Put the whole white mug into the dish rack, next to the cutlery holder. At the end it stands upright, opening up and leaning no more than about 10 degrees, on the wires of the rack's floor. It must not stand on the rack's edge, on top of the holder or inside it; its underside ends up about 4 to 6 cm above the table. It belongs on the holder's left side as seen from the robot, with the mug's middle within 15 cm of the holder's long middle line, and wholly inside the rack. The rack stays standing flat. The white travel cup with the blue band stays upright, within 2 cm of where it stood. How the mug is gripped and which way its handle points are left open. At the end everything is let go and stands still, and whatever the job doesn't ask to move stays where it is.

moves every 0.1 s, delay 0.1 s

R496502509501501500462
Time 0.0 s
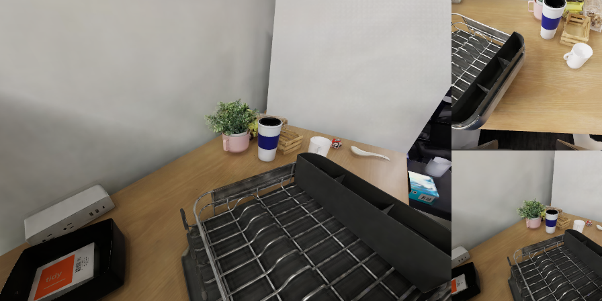C532 R611544307444569546562498578074

R493505518501503501462
R484511537503507502476
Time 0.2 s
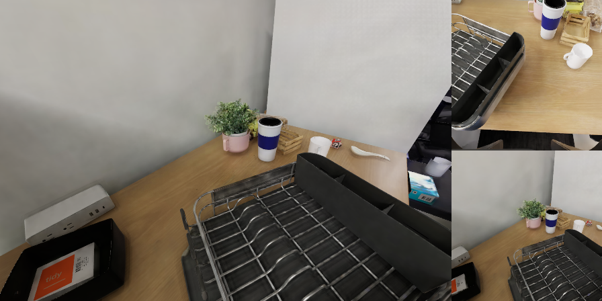C532 R610544308444568547562498578039

R476517555504511502500
R470521570507516503510
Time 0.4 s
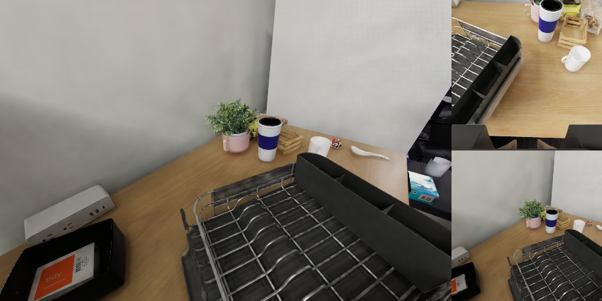C532 R608546314445568549565497576040

R467520578509520505500
R467517581512524508500
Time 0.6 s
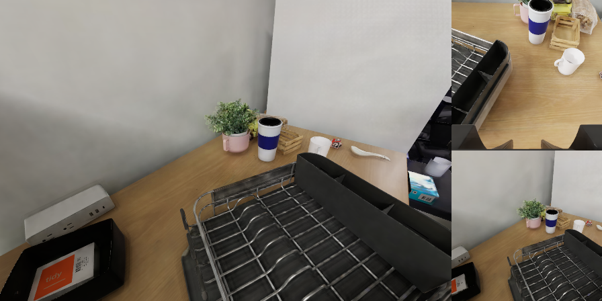C532 R603552325450567555571495570035

R467513583513526509500
R468512583514528510500
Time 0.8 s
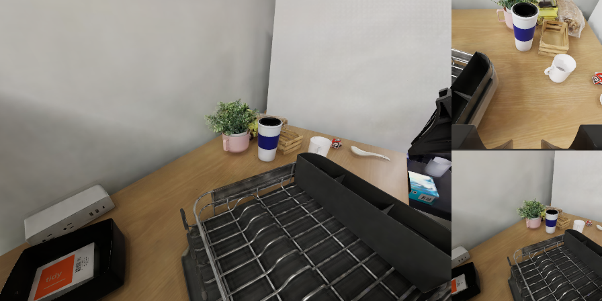C532 R599555334454564561577494564035

R470512584514529510500
R472515582514529510500
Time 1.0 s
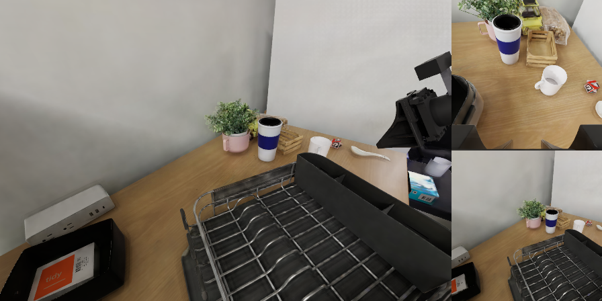C532 R593558346460559570584492554035

R475518581513528509500
R480520573511525508500
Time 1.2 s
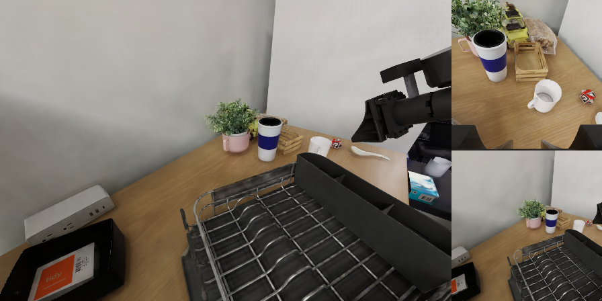C532 R588560358468552579590493542035

R484522565509521506500
R491522552506517505500
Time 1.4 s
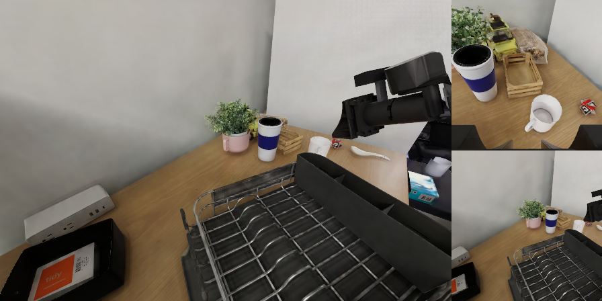C532 R582564372477545586595494529035

R494522543505514504500
R498522530503510502500
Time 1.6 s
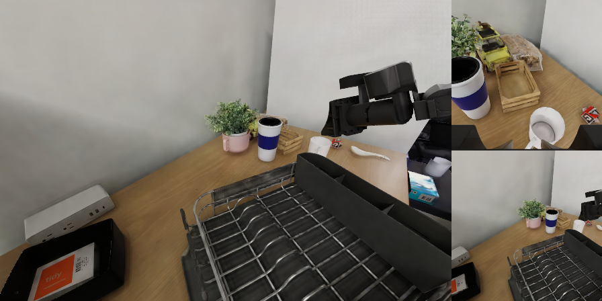C532 R580566379481542589597495523035

R500523521501508501500
R502520512500505500500
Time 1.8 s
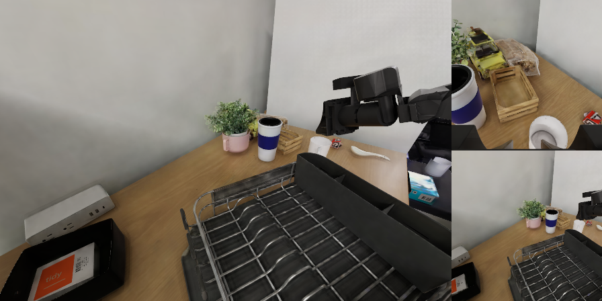C532 R580568383484540590598496519035

R502517507499504500500
R503514504
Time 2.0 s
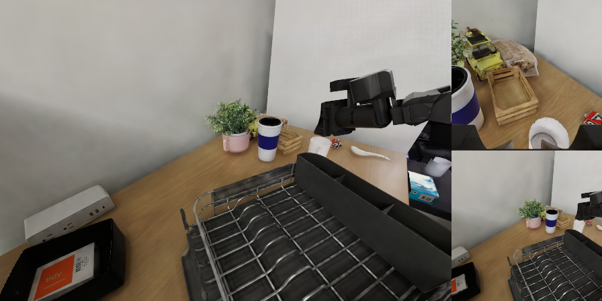C532 R580568384485540590598496518035

R502514504
R503515504
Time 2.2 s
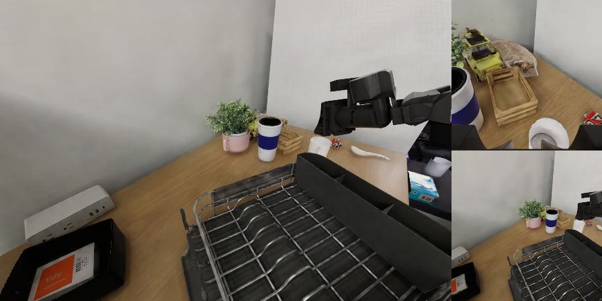C532 R580568384485540591598496518035

R502515504
R503515503
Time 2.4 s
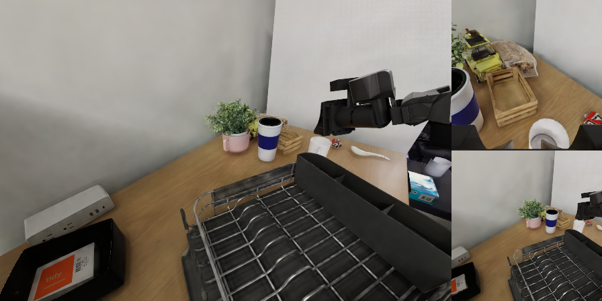C532 R580569384486539591598497517035

R502512502
R502505500
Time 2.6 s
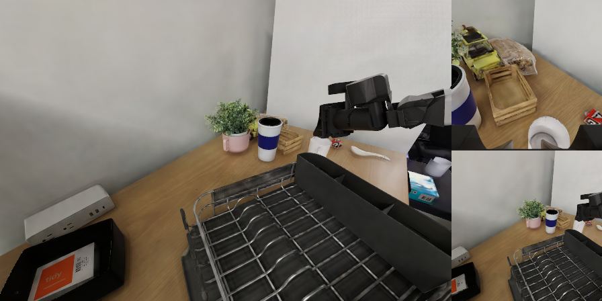C532 R580572385487541590599496516035

R501500500
R500498499
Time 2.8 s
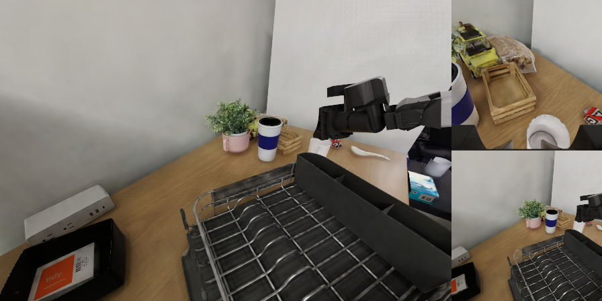C532 R580572385487541590599496516035

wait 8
R500505508500499499500
R501511517499499498500
R500520525498499498500
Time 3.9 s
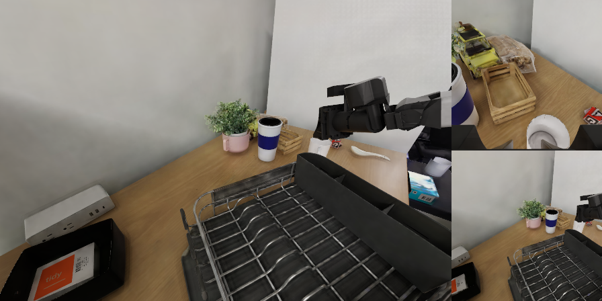C532 R580572385487540591599496515035

R500532529496499496500
R502542522493499494500
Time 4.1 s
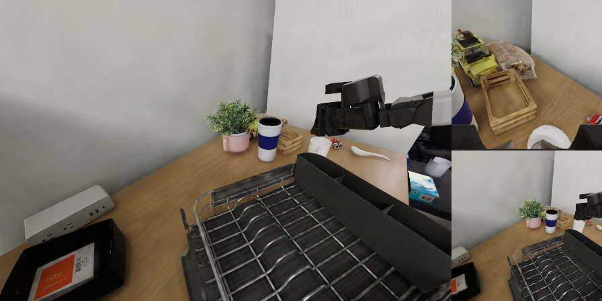C532 R580572391487538592599499514035

R501547513491498492500
R500543503491497492500
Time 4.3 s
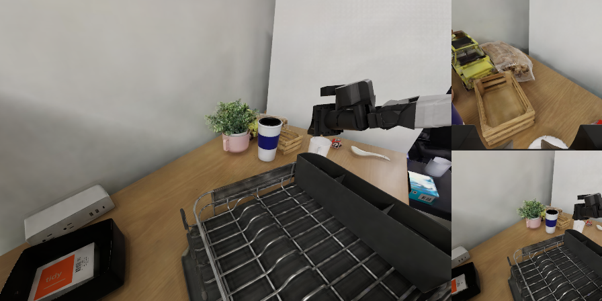C532 R580577396489540591599498513035

R499535499492496493500
R500524497494496494500
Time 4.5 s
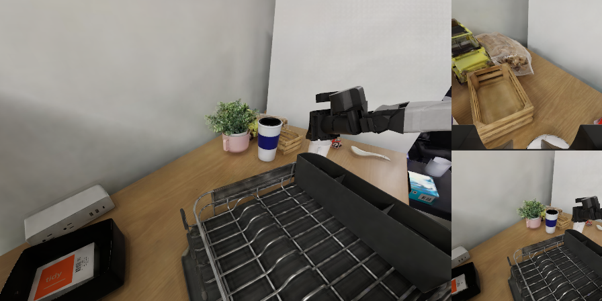C532 R581581397490542590599496513035

R499516497496497496500
R499512498497497496500
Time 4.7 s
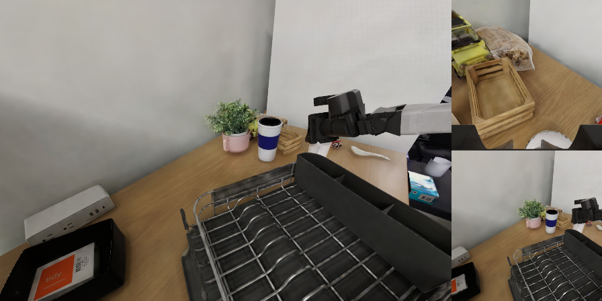C532 R580583396490544589599495514035

R499512498497498497500
R499511498497498497500
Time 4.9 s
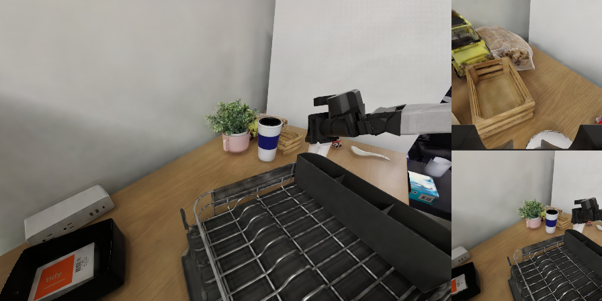C532 R580583396490544589599495514035

R499512497496498497500
R500513497496498497500
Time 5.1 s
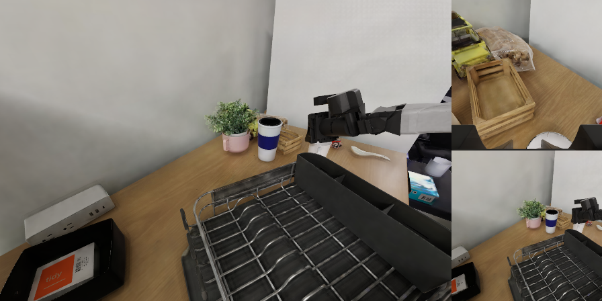C532 R580583397489544589599495514035

R500512497497498497500
R501508498498499498500
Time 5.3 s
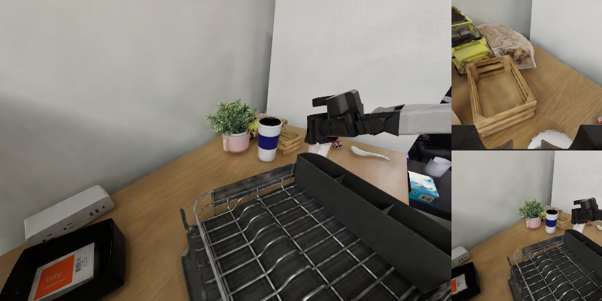C532 R580585396489546588599494516035

R500503499
hold
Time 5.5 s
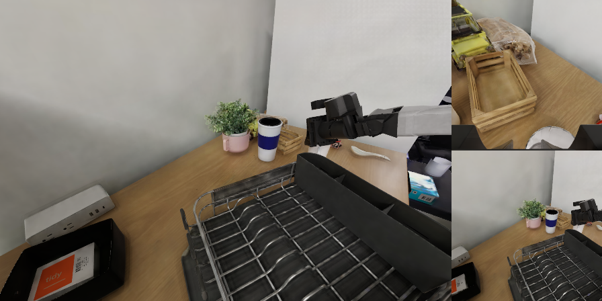C532 R580586396489547588598493516035

R500498501
R499498501
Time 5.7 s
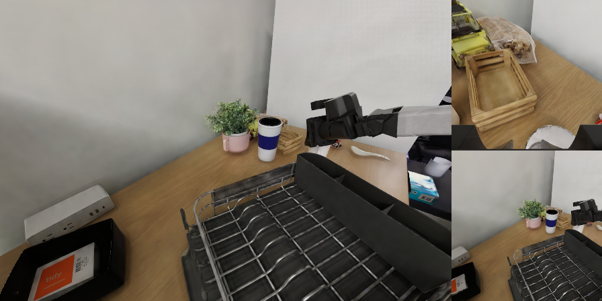C532 R580587396489547587598493516035

R499498501
R499498501
R500498501
R500498501
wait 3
R499498501501500500465
R499498501501500500465
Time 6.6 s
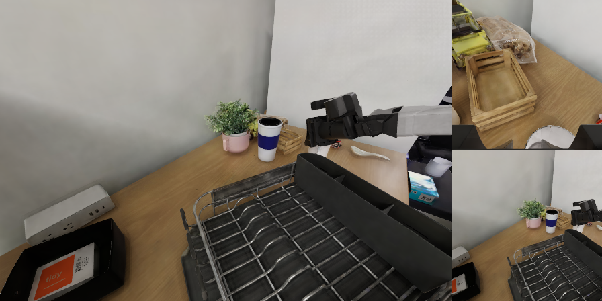C532 R580587396489547587598493516022

R500498501501500500478
R500498501501500500492
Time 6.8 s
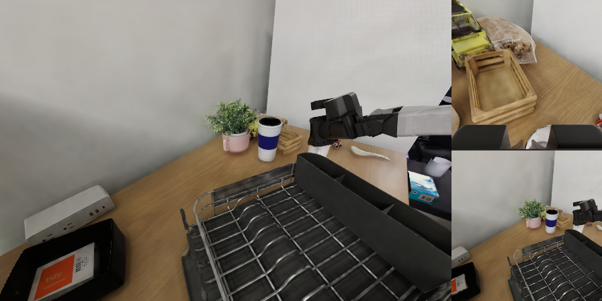C532 R580587396489547587598493516009

R499498500501500500492
R499498501501500500492
R499489499502500501492
R499481498503499502492
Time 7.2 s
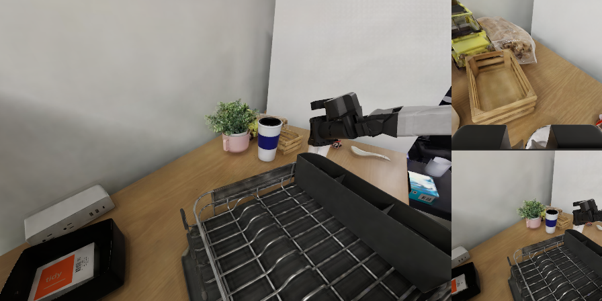C532 R580586396489547587598492517009

R497463490505498504492
R496446483507497505492
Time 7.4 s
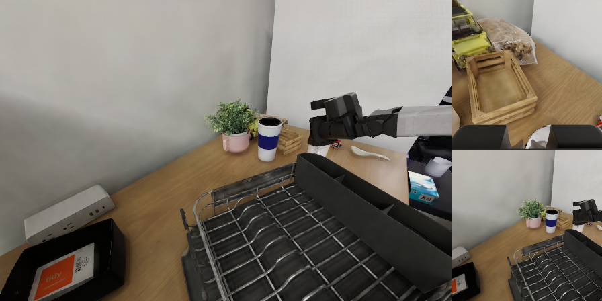C532 R580586396489546588598493517009

R490424469508496507492
R480403461511494509492
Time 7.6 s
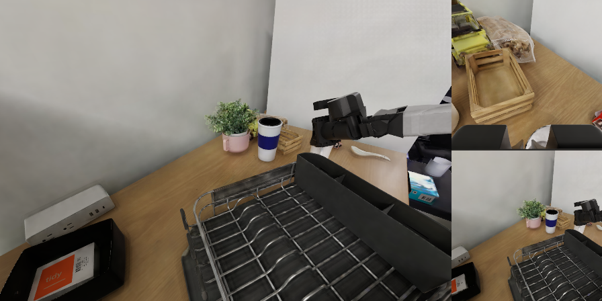C532 R582584392488547587598492518009

R471393450512492511492
R467393444512491511492
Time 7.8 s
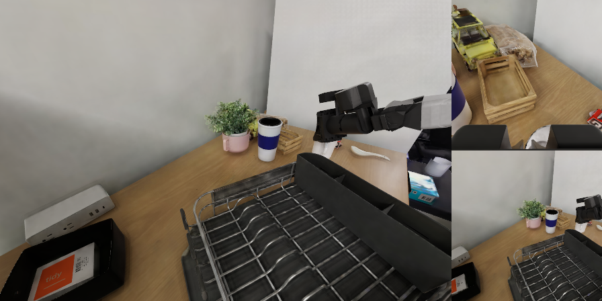C532 R578571386483543589598494521009

R469407439509491509492
R473423438505492506492
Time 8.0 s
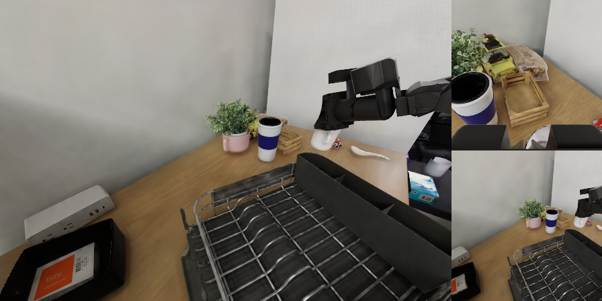C532 R570554376475535590596499528009

R476441437502493503492
R479453435499494500492
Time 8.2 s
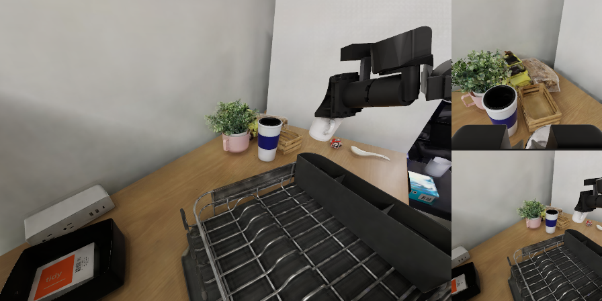C532 R565546370470532590595501532008

R476458432498493500492
R474455429498493501492
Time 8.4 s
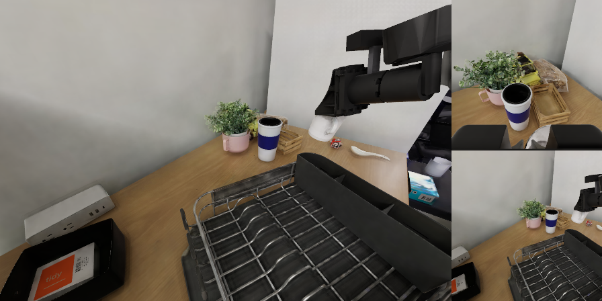C532 R558542358465533588593499538008

R471456425498493502492
R470458424498493503492
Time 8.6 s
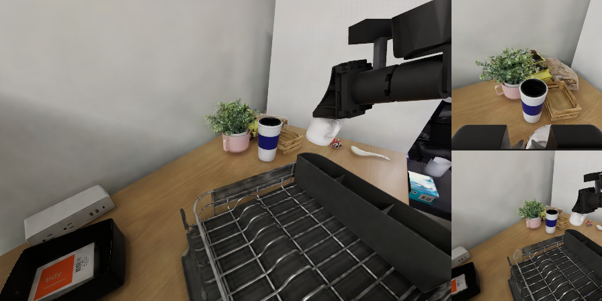C532 R552539349461534586591499542008

R469476426498494502492
R469498431496495500492
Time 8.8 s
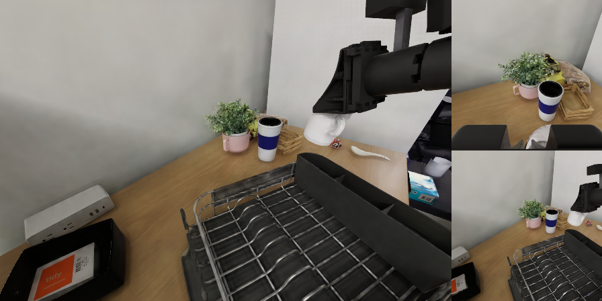C532 R543528333453530583587503549008

R472531442495496496492
R473554453494497492492
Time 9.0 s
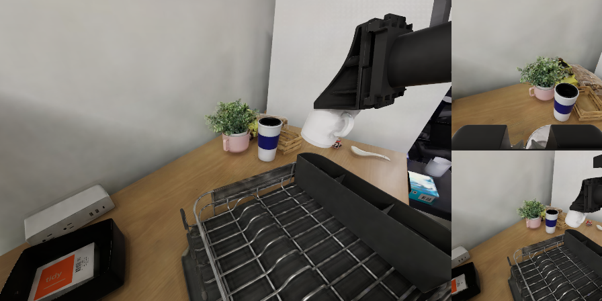C532 R538526324449529581585505552008

R481571467494498490492
R486577476495498490492
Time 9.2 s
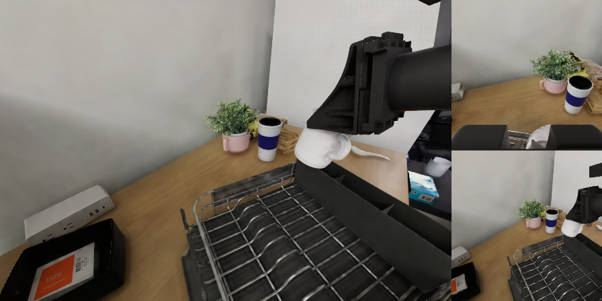C532 R533533316447532578583504555008

R494572487496499491492
R496560494497499494492
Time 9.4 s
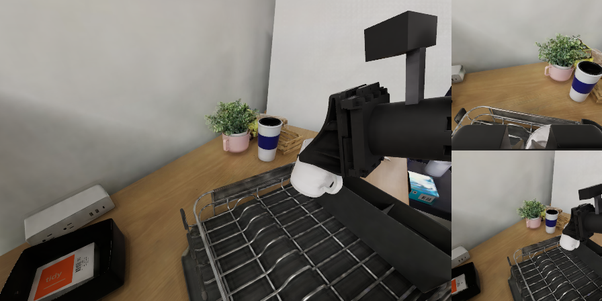C532 R531550311448540576582497557008

R496543497497499497492
R496533499497499499492
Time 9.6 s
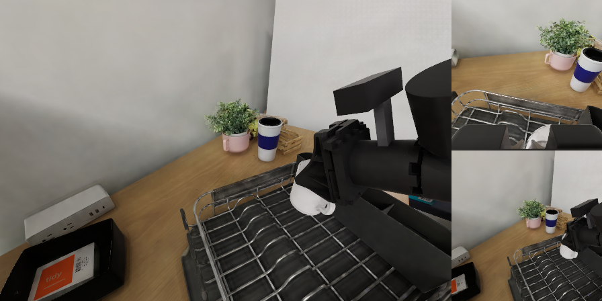C532 R532557311450543575582494557008

R496524499497499500493
R498522498498499499492
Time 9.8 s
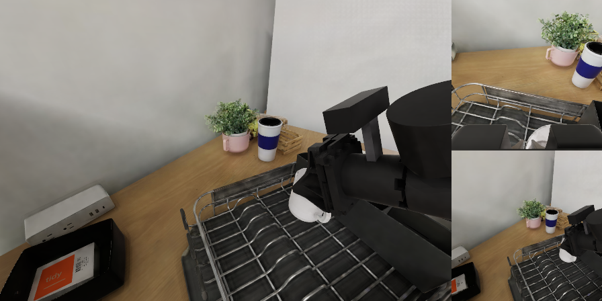C532 R531561311450544575581494558008

R499517499
R501514499
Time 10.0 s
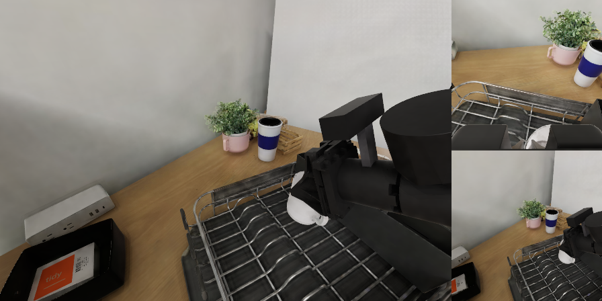C532 R531563311450544574581494558008

R501511499
R501509499
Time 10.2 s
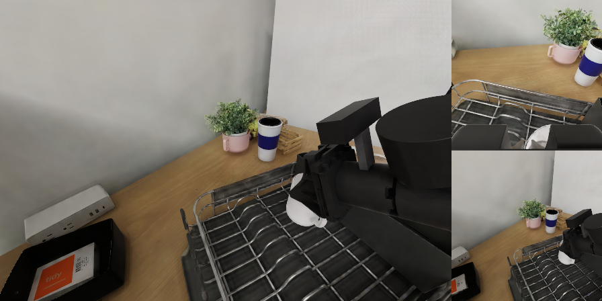C532 R530564311450544574581494558008

R501508499
R502508499
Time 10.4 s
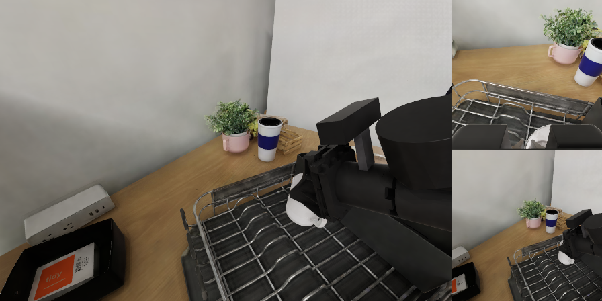C532 R530564311450544574581494558008

R502508499
R502507499
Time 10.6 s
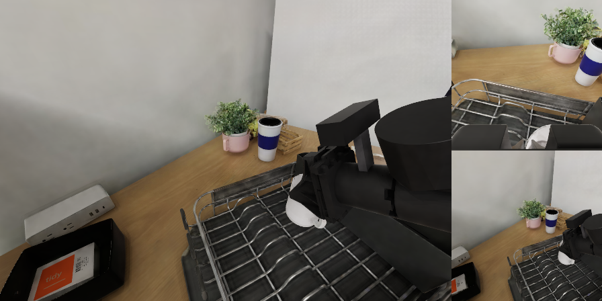C532 R530564311450544574581494559008

R501502500
hold
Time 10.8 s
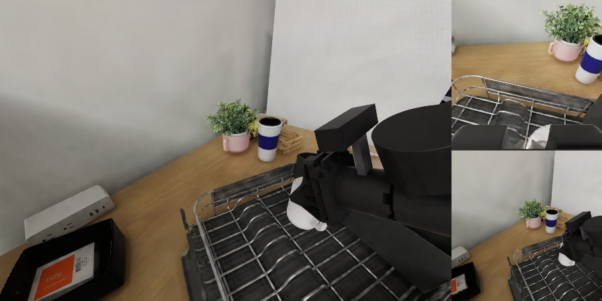C532 R531566310450545574581494559008

hold
hold
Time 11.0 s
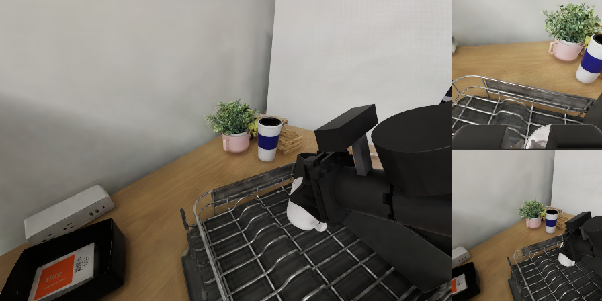C532 R531566310450545574581494559008

R501505500499500500493
R501511500499500498493
R501515499
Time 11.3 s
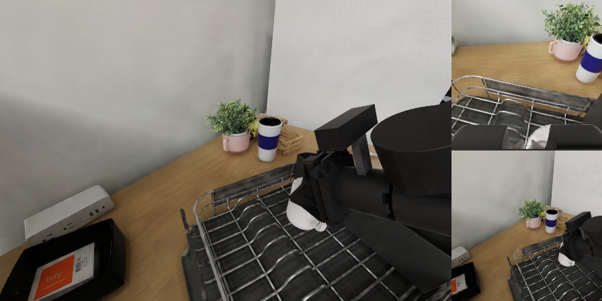C532 R531566310450546574581494559008

R501517499499500497493
R501517499499500497493
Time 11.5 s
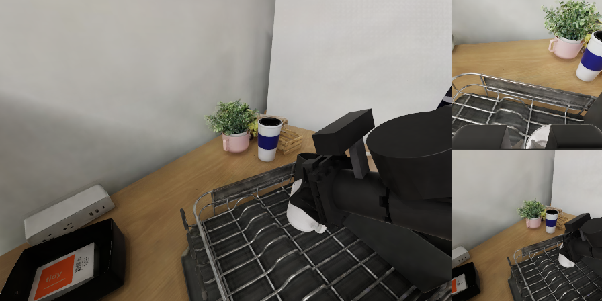C532 R531568310450546573581494559008

R500515499499500497493
R500510499
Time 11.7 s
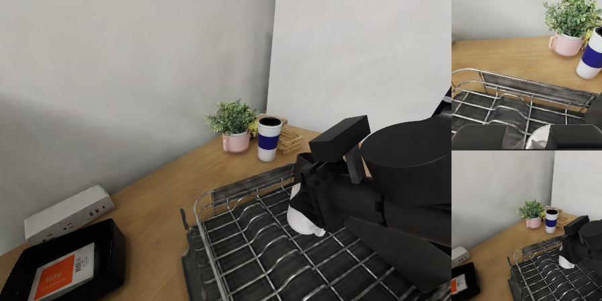C532 R531570310451548573581493559008

R500506500
R500502500
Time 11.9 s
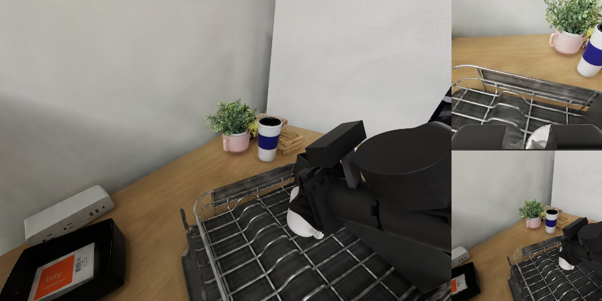C532 R531572310452548573581492559008

hold
hold
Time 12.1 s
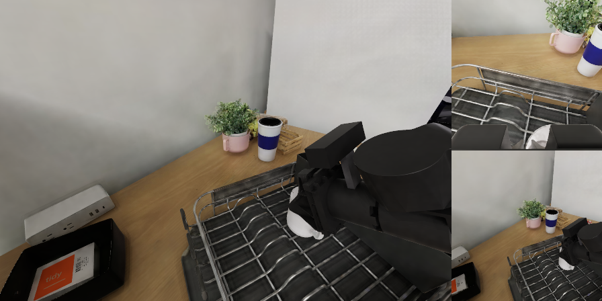C532 R531572310452548573581492559008

R500500500500500500529
R500499500500500500529
R500499500500500500526
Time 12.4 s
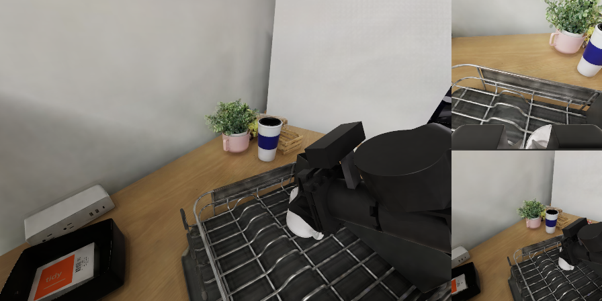C532 R531572310452548573581492559032

R500498500
R500492499500500501500
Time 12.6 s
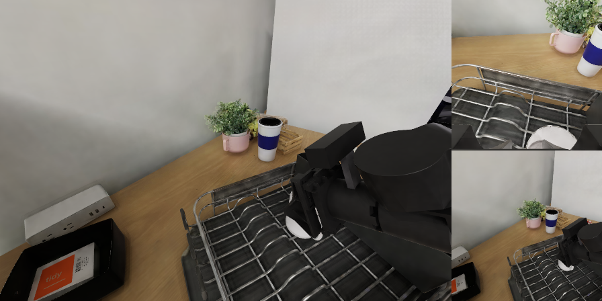C532 R531572310452548573581492559038

R500486499501500502500
R502473497501500504500
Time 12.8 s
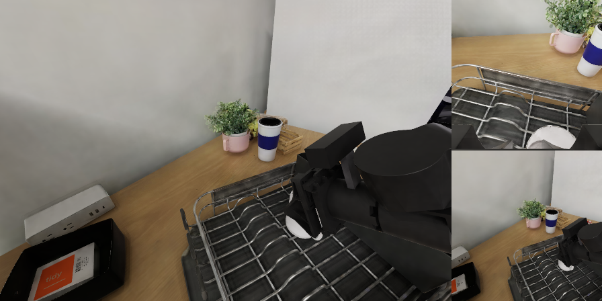C532 R531572310452548573581492559037

R503460496502500506500
R508443489503500508500
R512427482504500511500
R519422476504500511500
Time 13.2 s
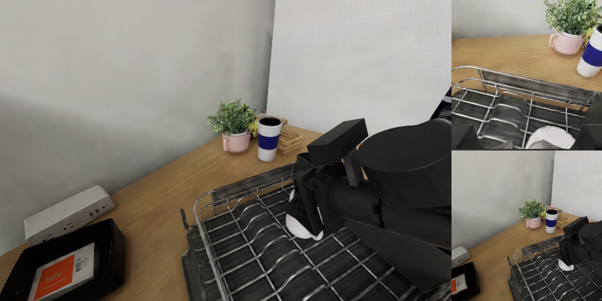C532 R532567310451547573581494558037

R522426469504501511500
R520445471503501508500
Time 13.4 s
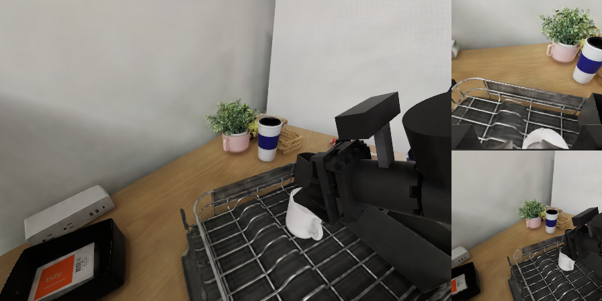C532 R534559307448543574581497559037

R518465476501501504500
R514482487
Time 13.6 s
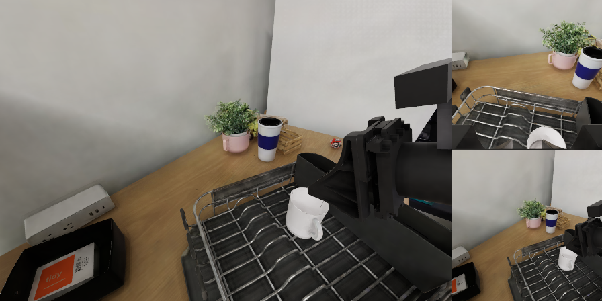C532 R535549301445539574580501560037

R513491494
R512492497
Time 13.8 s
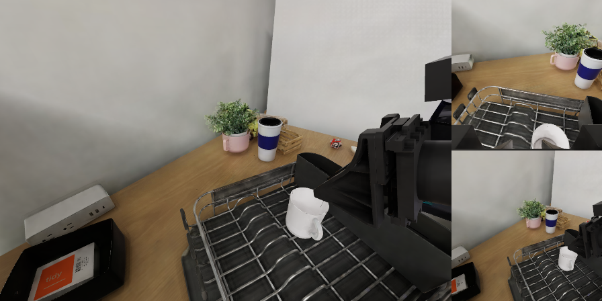C532 R536550299445540573580501560037

R511489498
R510487499
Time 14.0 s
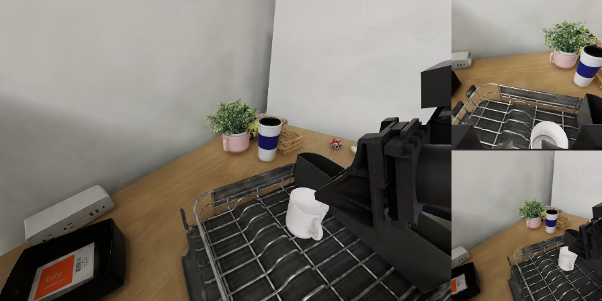C532 R536550299445540573580500560037

R510487499
R509487499
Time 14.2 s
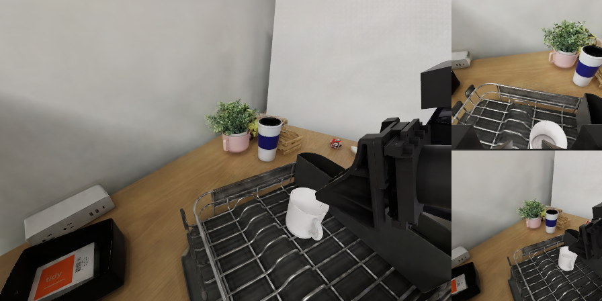C532 R537550300446540574581500559037

R506487499
R503490500
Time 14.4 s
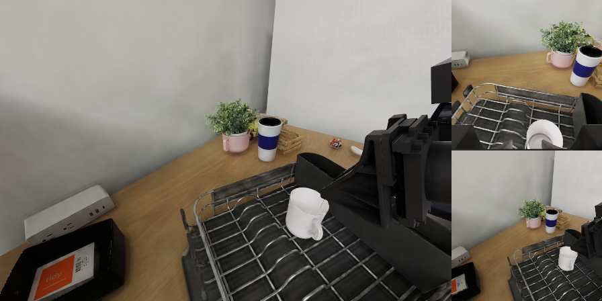C532 R538548300447540574581500558037

R501497500
R500503500
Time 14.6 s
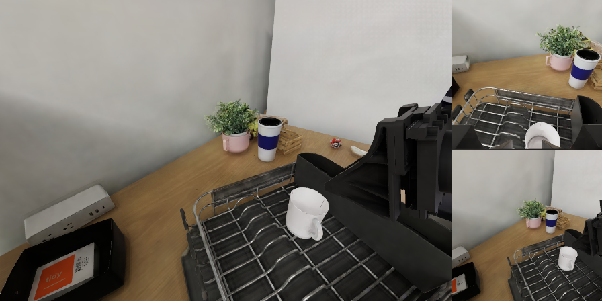C532 R539546300446539575581501558037

R499504499
R499504500
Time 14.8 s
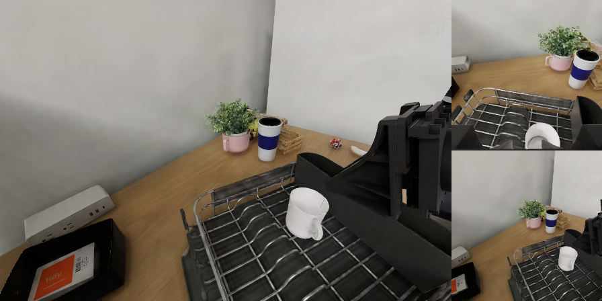C532 R539546300446539575582501558037

R499504500
R499504500
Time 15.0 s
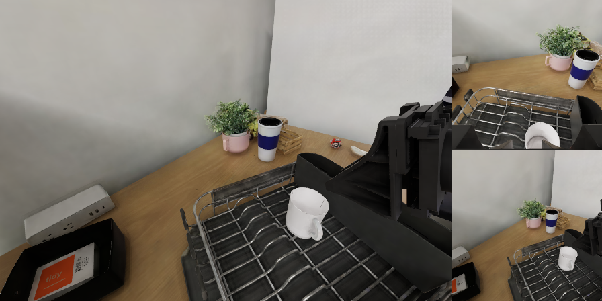C532 R539546300447539575582500558037

R499504499
R499503499
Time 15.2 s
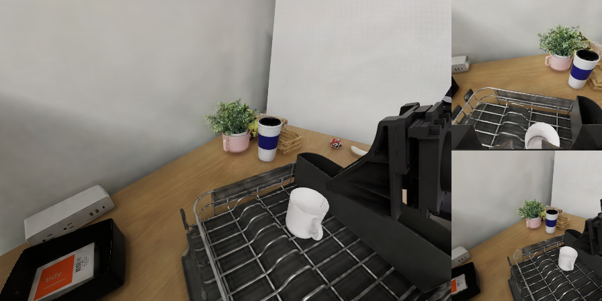C532 R539546300447539575582500558037

R499503500
R499503500
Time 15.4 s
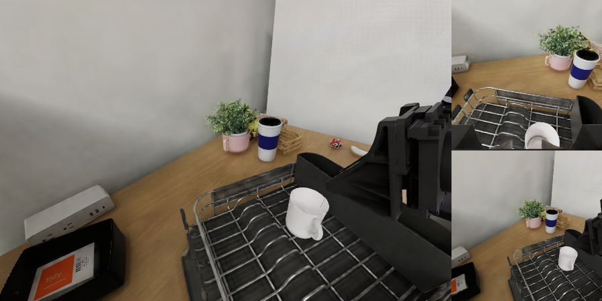C532 R539546300447539575582500558037

R499503500
R499503500
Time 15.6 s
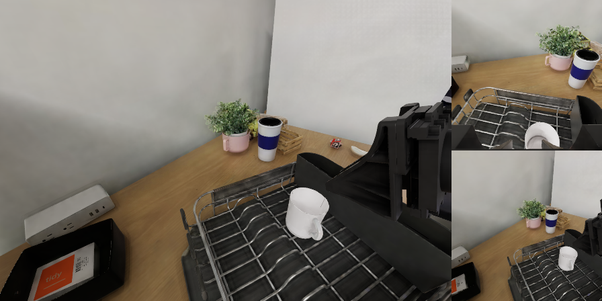C532 R539546300447539575582500558037

R499503500
R499502500
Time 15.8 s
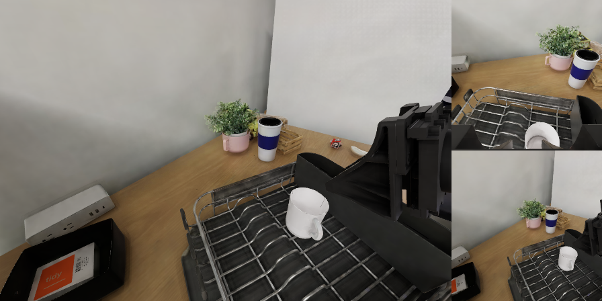C532 R539546300447539575582500558037

R499502500
R499502500
R498502499
R498502499
R499501500
R499502500
done
